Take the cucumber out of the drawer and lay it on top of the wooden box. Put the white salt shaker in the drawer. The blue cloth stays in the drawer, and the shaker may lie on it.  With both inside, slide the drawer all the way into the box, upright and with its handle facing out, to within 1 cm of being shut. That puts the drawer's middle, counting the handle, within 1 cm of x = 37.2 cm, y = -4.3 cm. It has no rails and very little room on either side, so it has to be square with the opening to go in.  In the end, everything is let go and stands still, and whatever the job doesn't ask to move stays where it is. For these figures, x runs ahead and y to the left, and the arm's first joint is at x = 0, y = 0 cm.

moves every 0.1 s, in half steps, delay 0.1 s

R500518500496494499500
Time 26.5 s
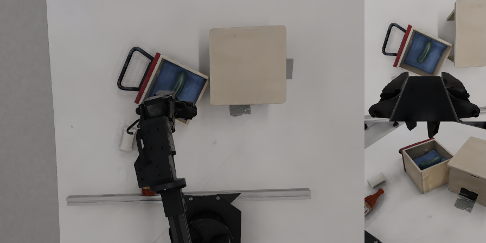C598 R483652239501599510400501505051

R497532500494490501500
R496548499488486499500
R494562501486482499500
R496552499487486501500
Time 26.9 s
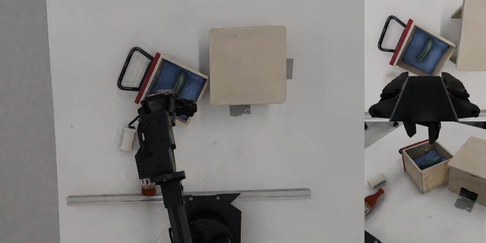C598 R483657238503600505400503495051

R496540499492494501500
R496518502
R496508502
R496502502
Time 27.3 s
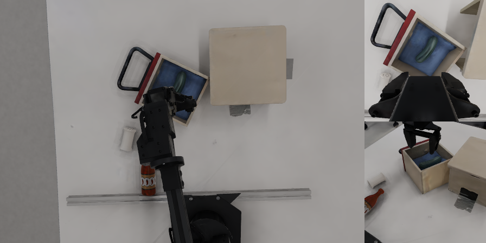C598 R483664238503600499401503490051

R498502503
R496502502
R496502502
hold
hold
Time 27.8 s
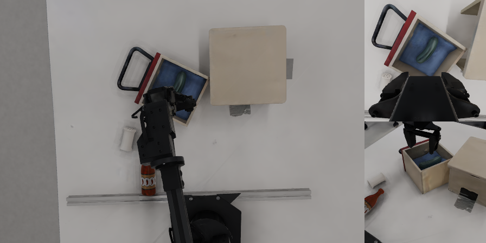C598 R483664238502600500401502490051

hold
hold
R502514514500498500500
R505530528
R507552542500496500500
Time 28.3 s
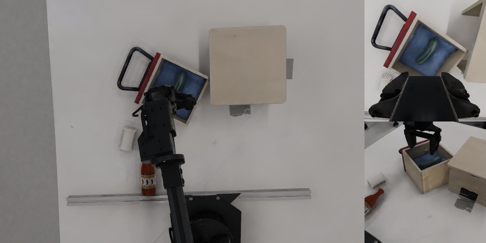C598 R482665239502600500401502489051

R508564550500494500500
R507560535
R504554515
R500538503
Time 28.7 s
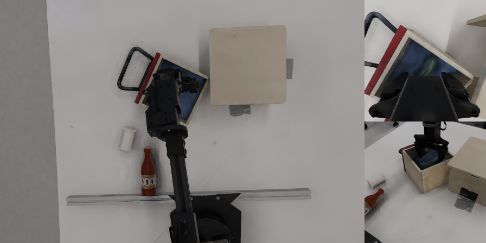C598 R484678246502600500401502487051

R499528502
R501520498498500499460
R500514500498500499460
R500508500500500500462
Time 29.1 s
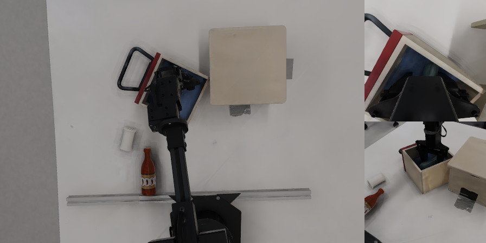C598 R484682247502600501401502487030

R500502500500500500478
R500500500500500500479
R500500500500498500480
hold
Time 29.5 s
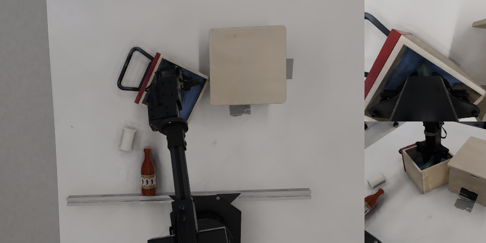C598 R484683247502600501401502487021

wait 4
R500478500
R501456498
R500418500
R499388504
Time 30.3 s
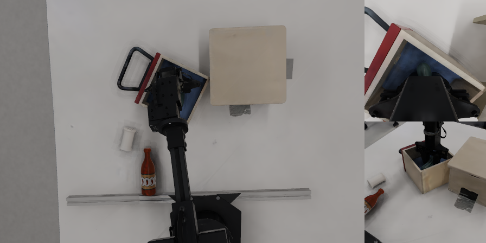C598 R484680245503600497401502486021

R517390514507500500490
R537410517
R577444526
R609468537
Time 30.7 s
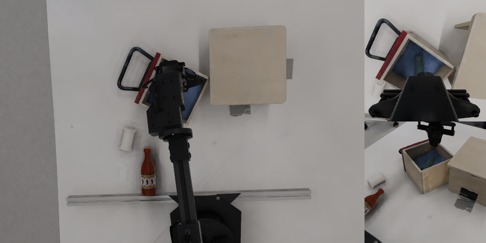C598 R488663248502600498401502484000

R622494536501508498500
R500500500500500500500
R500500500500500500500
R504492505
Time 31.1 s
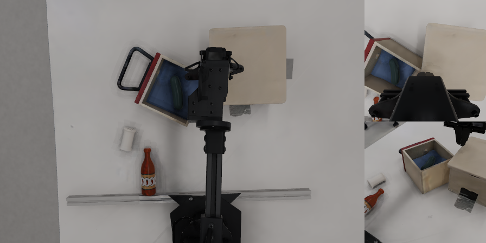C598 R501661253501600500401501485000

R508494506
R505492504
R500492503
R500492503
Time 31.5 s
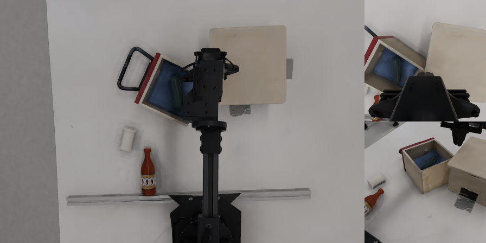C598 R501661252501600500401501484000

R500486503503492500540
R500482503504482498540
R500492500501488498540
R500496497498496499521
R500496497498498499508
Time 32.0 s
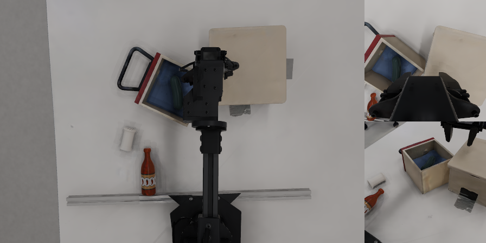C598 R501660253501600501403501477046

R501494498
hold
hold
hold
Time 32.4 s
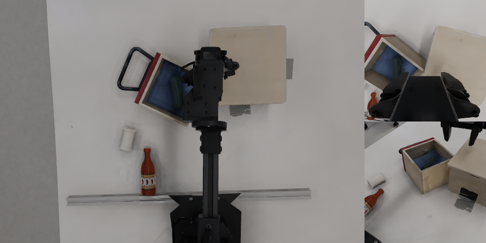C598 R501660253501600501403501477050

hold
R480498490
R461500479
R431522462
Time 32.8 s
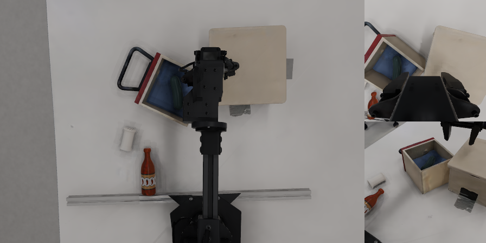C598 R500659252501600501403501477050

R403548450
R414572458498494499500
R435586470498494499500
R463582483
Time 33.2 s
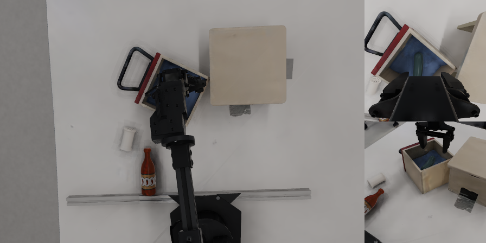C598 R486668245501600501403502477050

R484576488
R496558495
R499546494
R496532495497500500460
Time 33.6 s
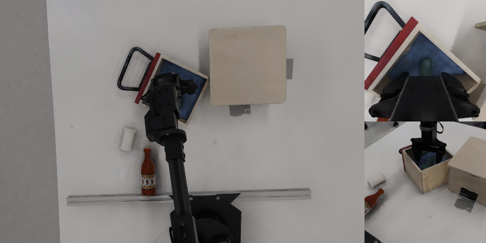C598 R483679244501600501403502476050

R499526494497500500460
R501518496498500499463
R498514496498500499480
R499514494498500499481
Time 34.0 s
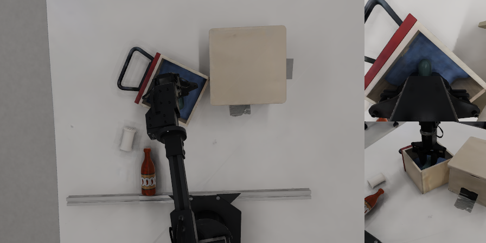C598 R483681244502600501403502476020

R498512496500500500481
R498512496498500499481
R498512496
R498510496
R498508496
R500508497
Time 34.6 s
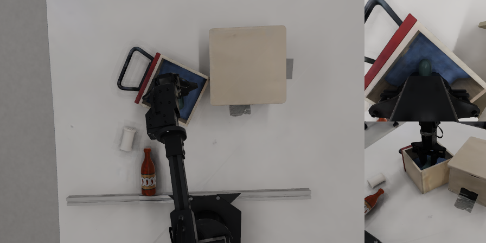C598 R483681244501600501403502476019

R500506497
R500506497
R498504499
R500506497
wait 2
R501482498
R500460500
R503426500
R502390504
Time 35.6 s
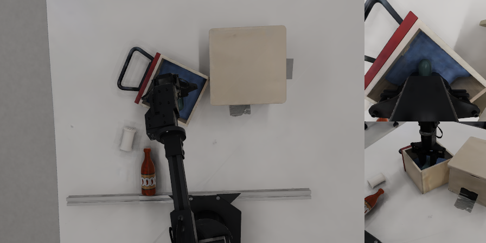C598 R483681242503600497403502476019

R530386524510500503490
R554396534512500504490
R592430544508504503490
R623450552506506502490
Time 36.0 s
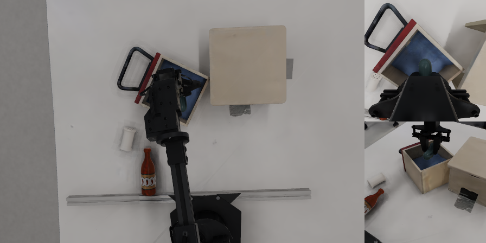C598 R487667245502600496404501472019

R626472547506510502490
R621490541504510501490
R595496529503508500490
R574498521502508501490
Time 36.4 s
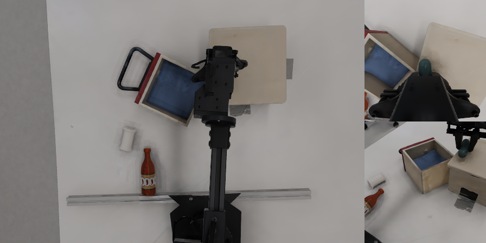C598 R507664254501600500404501473019

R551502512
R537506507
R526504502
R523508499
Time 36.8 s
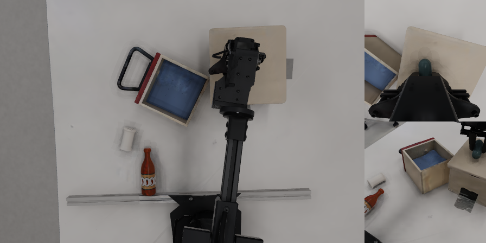C598 R512664257501600501403502474019

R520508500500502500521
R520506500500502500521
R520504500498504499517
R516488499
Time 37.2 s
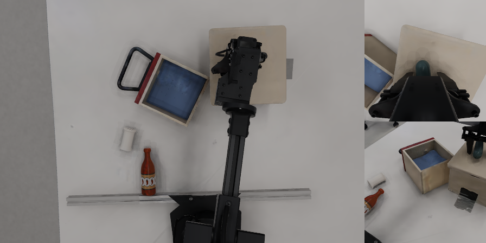C598 R513667257501600500403501474037

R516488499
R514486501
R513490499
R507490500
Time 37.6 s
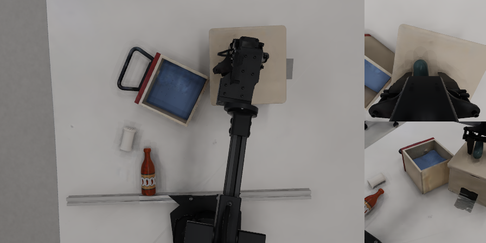C598 R515667257501600500403501475039

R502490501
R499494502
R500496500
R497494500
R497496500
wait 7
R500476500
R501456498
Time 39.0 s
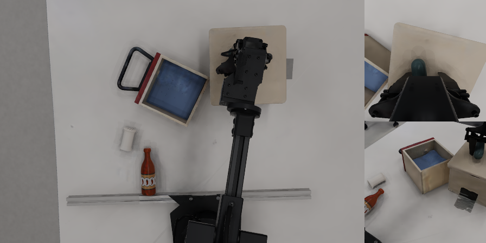C598 R516667257501600500403501476039

R484434491503500500512
R468418482504500501512
R435436463504502501507
R407464445
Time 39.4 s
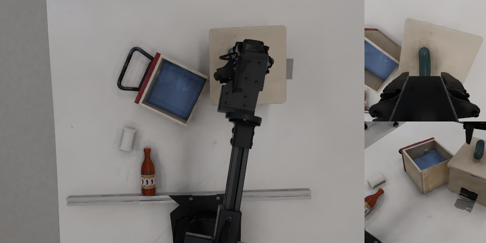C598 R513656254501600498403501477050

R386496433
R380514431
R382530432504496501500
R383538430
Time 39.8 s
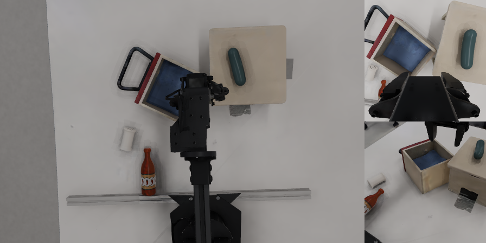C598 R494657241502600497402501480051

R384546429
R384550429502494501500
R387554431
R390556430502494501500
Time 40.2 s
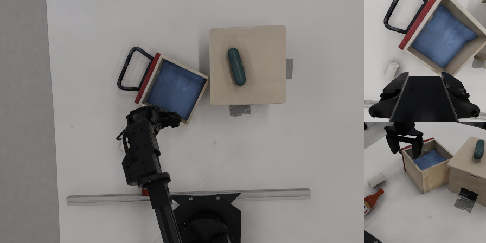C598 R473666228503600498402502482051

R405556437
R419552444500494500500
R445544460
R464532471
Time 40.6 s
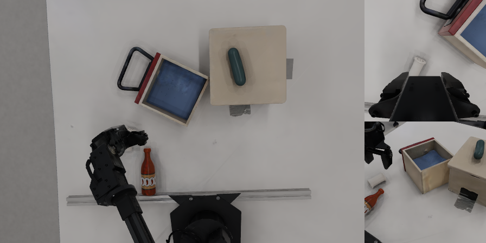C598 R457675218502600501402502481051

R482518484
R490510493
R497506498
R497506498
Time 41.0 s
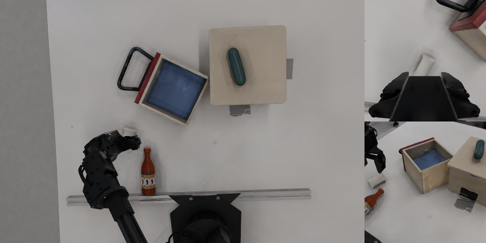C598 R454678215502600500402502479051

R496504499
R497504498
R498504499
hold
hold
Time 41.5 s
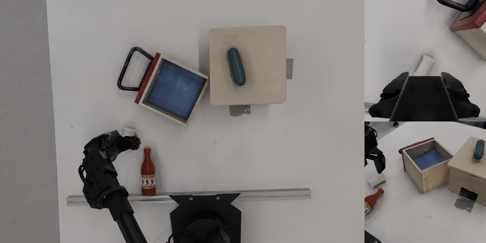C598 R454678215502600500402502480051

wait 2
R498518499499506502500
R500538500500512500500
R501550498498510499500
R501550498498506499500
R501540498
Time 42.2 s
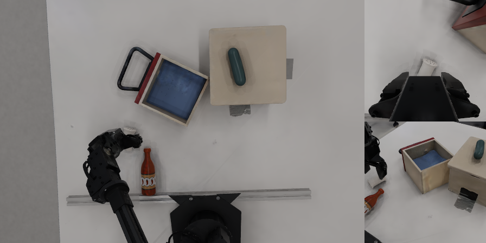C598 R453685216501600501401501485051

R502528497
R501518498498500499460
R501514498498500499460
R500508500498500499462
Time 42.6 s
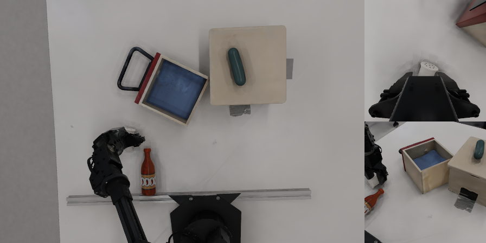C598 R454691215502600500401502486031

R500502500500500500477
R499502502499500502477
R500502500500500500477
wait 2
R500478500
R500456500
R504410505500498500490
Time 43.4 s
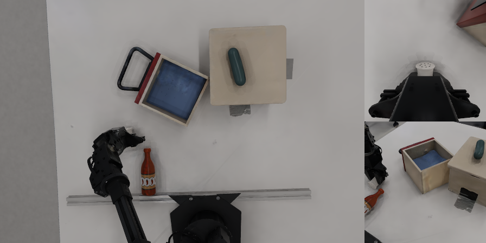C598 R454690215503600499401503486023

R507372510
R522362538505496506490
R543370556505496506490
R577406578505502504490
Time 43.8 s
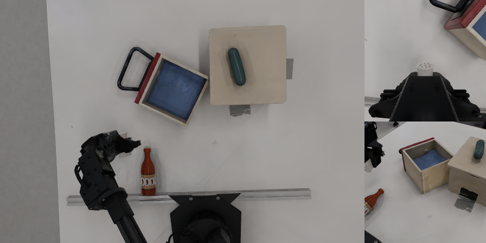C598 R456670217505600497402504481023

R595434593505502504490
R606482596
R607514597500506500490
R590556577
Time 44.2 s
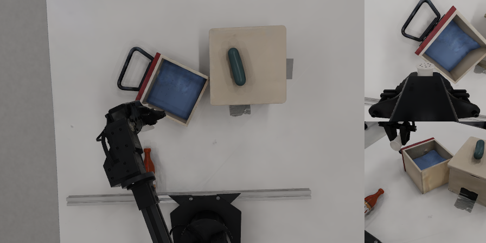C598 R472661234502600500403502477023

R571582556498506499490
R542578528
R520566510
R510548500
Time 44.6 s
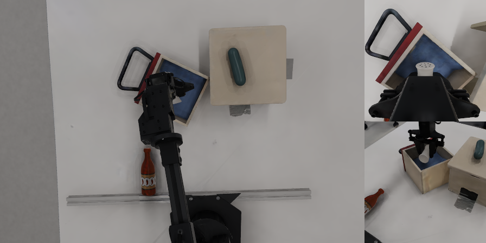C598 R481674244502600501402502478023

R508532499
R506520499
R506512502
R506506499
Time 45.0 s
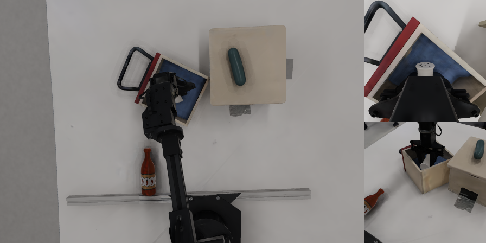C598 R482681244502600500402502478023

R506500499
R506498499
R507498500
R506498502
R506496502
R503498500
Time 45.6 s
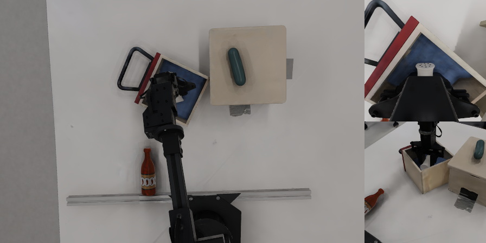C598 R482681244502600500402502479023

hold
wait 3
R501500498500500500515
R500500500500500500515
R500498500500500500513
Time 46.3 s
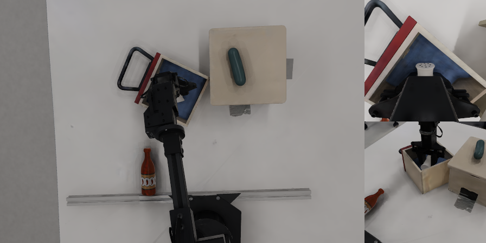C598 R482681244502600500402502479030

hold
hold
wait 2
R500476500
R498452499
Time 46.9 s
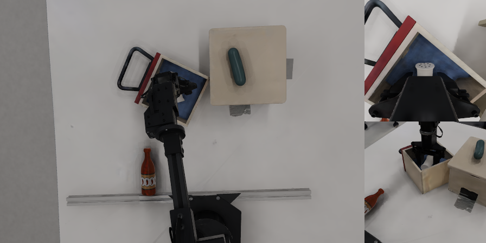C598 R482681244502600499402502479037

R490424503506508499500
R481404513515518496500
R447420526523532492500
R412448533527540487500
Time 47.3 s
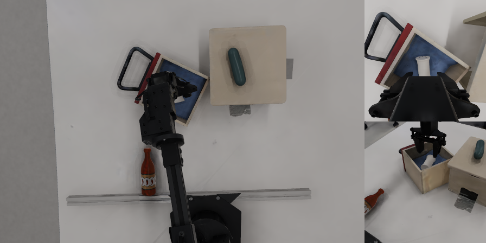C598 R482669245505600503400505492037

R385484536529540484500
R377514534529540484500
R390548526522536486500
R407560519517528487500
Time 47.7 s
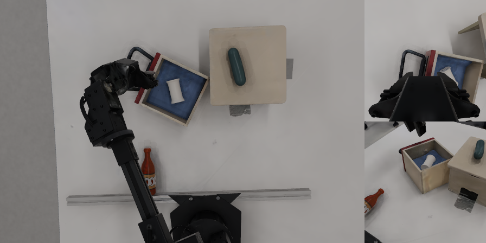C598 R467664254517597519404512527037

R440556508510518490500
R466548500505508494500
R483524500
R492508501
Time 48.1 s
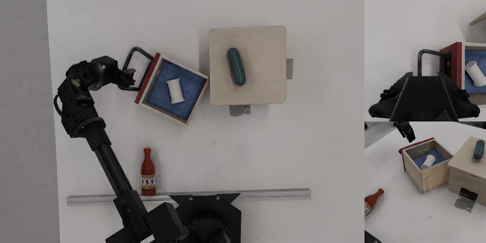C598 R456674256527593523411515543037

R490502500
R492500501
R492500501
R492500501
R492500501
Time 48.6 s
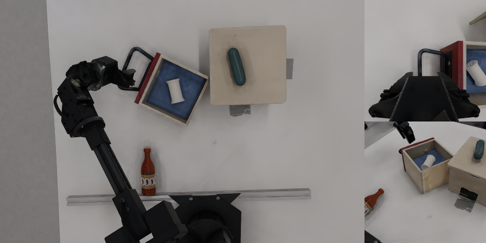C598 R455675256528593523411516543037

R494500501
hold
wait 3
R508516506
R513532512
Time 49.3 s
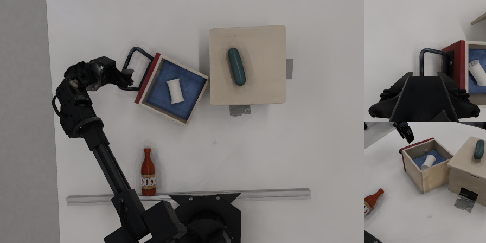C598 R454675256527593524411515543037

R516542509
R515546503
R514538501
R514532498495504496500
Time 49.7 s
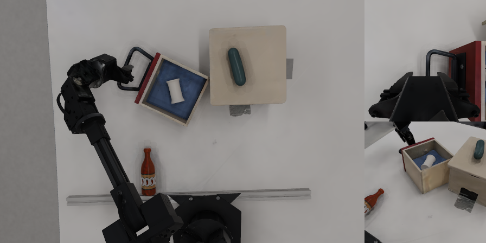C598 R453681258526593526410513541037

R514524498498504496462
R512520497497502498462
R510512497497502498476
R510508497497502498493
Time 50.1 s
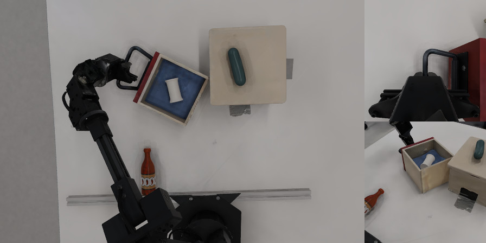C598 R454684259527593526411514543008

R508508496497500498492
R507508497497500500492
R508508496
R508508496
R505506496
R506504499
R506504499
R504504498
R504504498
hold
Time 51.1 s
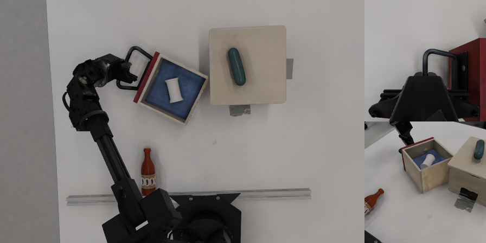C598 R454684259527593526411513543008

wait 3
R495500496500488500492
R488498496502474504492
R486498495503466507492
R480494493501464508492
R486494495501466508492
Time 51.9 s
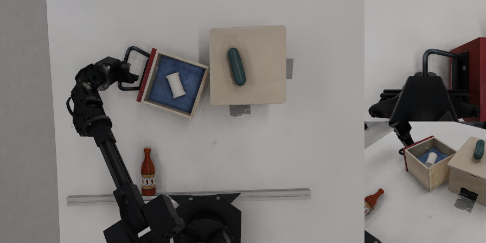C598 R454684258521593530406512531008

R495494496501466508492
R510494500502476504492
R522494504502488501492
R526494504
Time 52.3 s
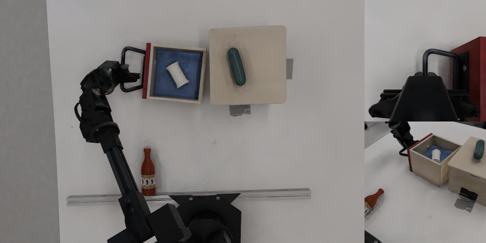C598 R453684257510593534401507509008

R531496505
R527496507
R521496505
R515496503
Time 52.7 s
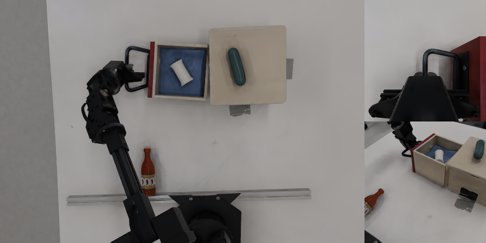C598 R455684257508593535400506506008

R509496504
R509496504
R510496503
R509498501
R504496501
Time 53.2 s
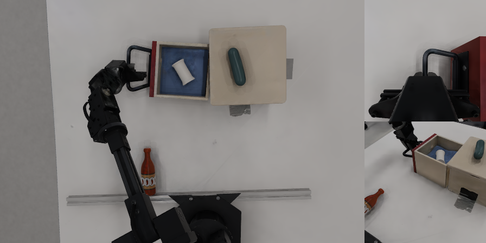C598 R456684257508593535400506507008

R500496503
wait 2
R503498500500492500492
R501498498500484500492
R502498501500486500492
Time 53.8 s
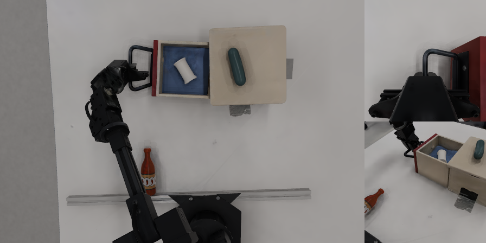C598 R458684257509593535400508503008

R502498501500490503492
R506498502500494503492
R510498503
R520498502
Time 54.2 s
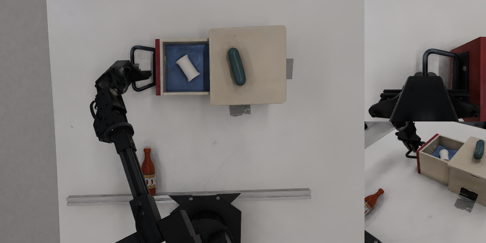C598 R459684257506594534400507499008

R530498502
R545498503
R552498503
R563500501
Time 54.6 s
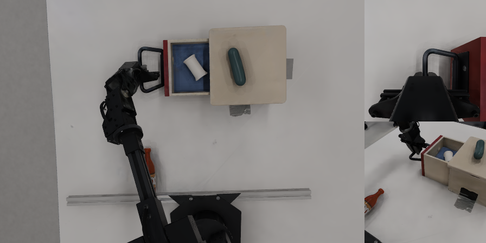C598 R463684256506594534400507497008

R573500498
R549498501
R544498504
R541500505
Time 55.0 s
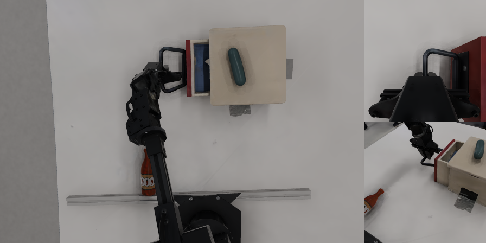C598 R475685256506594534400507497008

R542500503
R535498506
R528498505
R522500504
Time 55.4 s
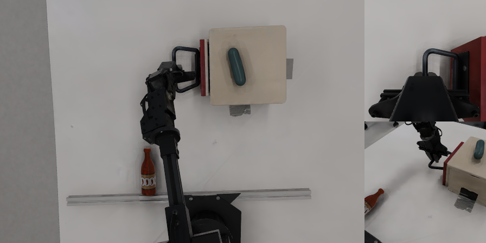C598 R482685256507594534400508496008

R518498503
R515498503
R515500503
R515500503
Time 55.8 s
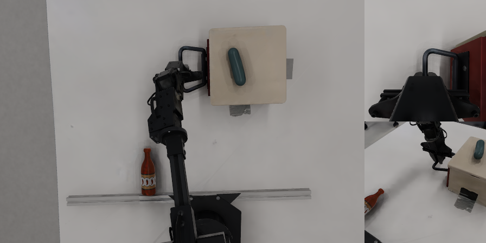C598 R486685257506594534400508497008

R509498504
R508500503
R510500503
R506502502
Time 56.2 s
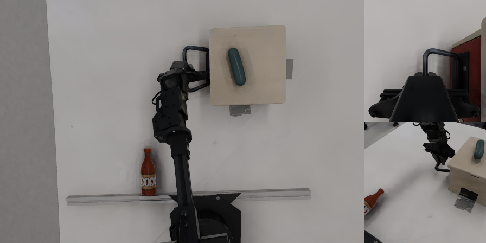C598 R488685257506594534400508497008

hold
hold
hold
R492500501503500500522
R487500501503500500522
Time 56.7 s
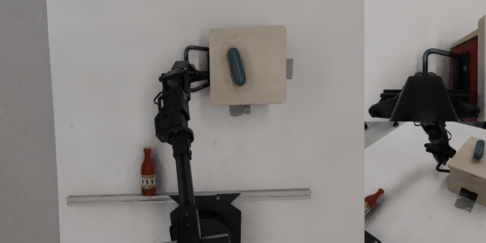C598 R488685257506594534400508497008

R489500502502498501517
R485494507
R483478500
R482462494
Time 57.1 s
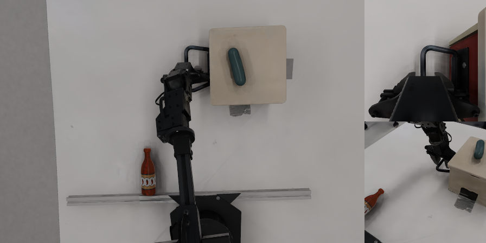C598 R489686256507594533400508498029

R473434483
R465412473
R460410474506496502500
R456422476508496503500
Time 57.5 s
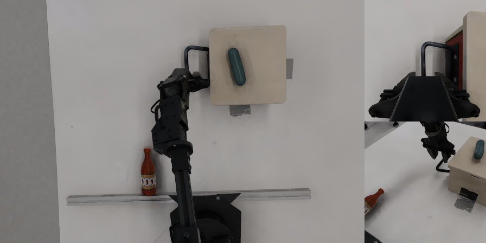C598 R489676252509594532400510498029

R458444480505496504500
R466458485505496504500
R476474492
R478482496
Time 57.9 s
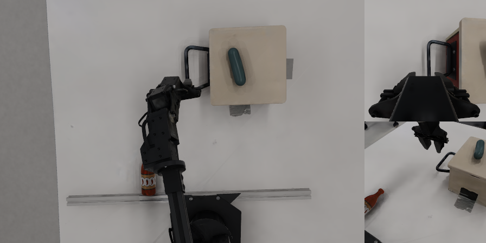C598 R485668249508594533400509498029

R480488498
R481488499
R481488499
R481488499
R486492499
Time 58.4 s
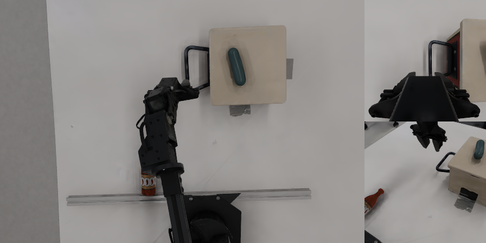C598 R484667248508594533400509498029

R490494500
R497496500
hold
hold
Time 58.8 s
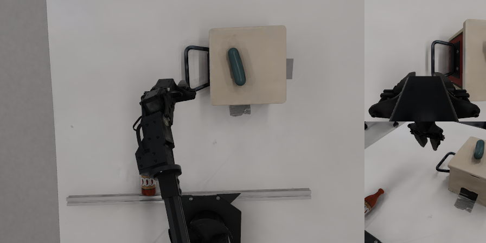C598 R483667248507594534400508497029

hold
hold
hold
hold
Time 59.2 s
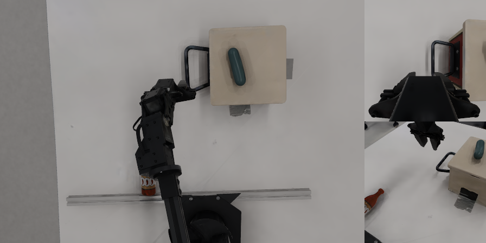C598 R483667248507594534400508497029

hold
hold
hold
hold
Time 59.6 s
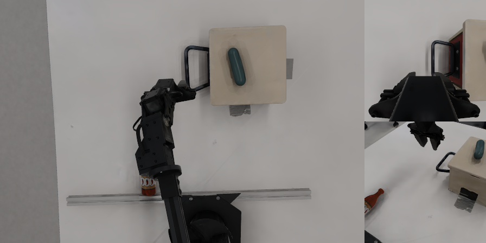C598 R483666248507594534400508497029

hold
hold
hold
hold
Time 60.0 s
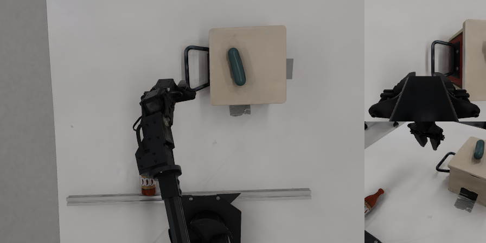C598 R483666248507594534400508497029

done
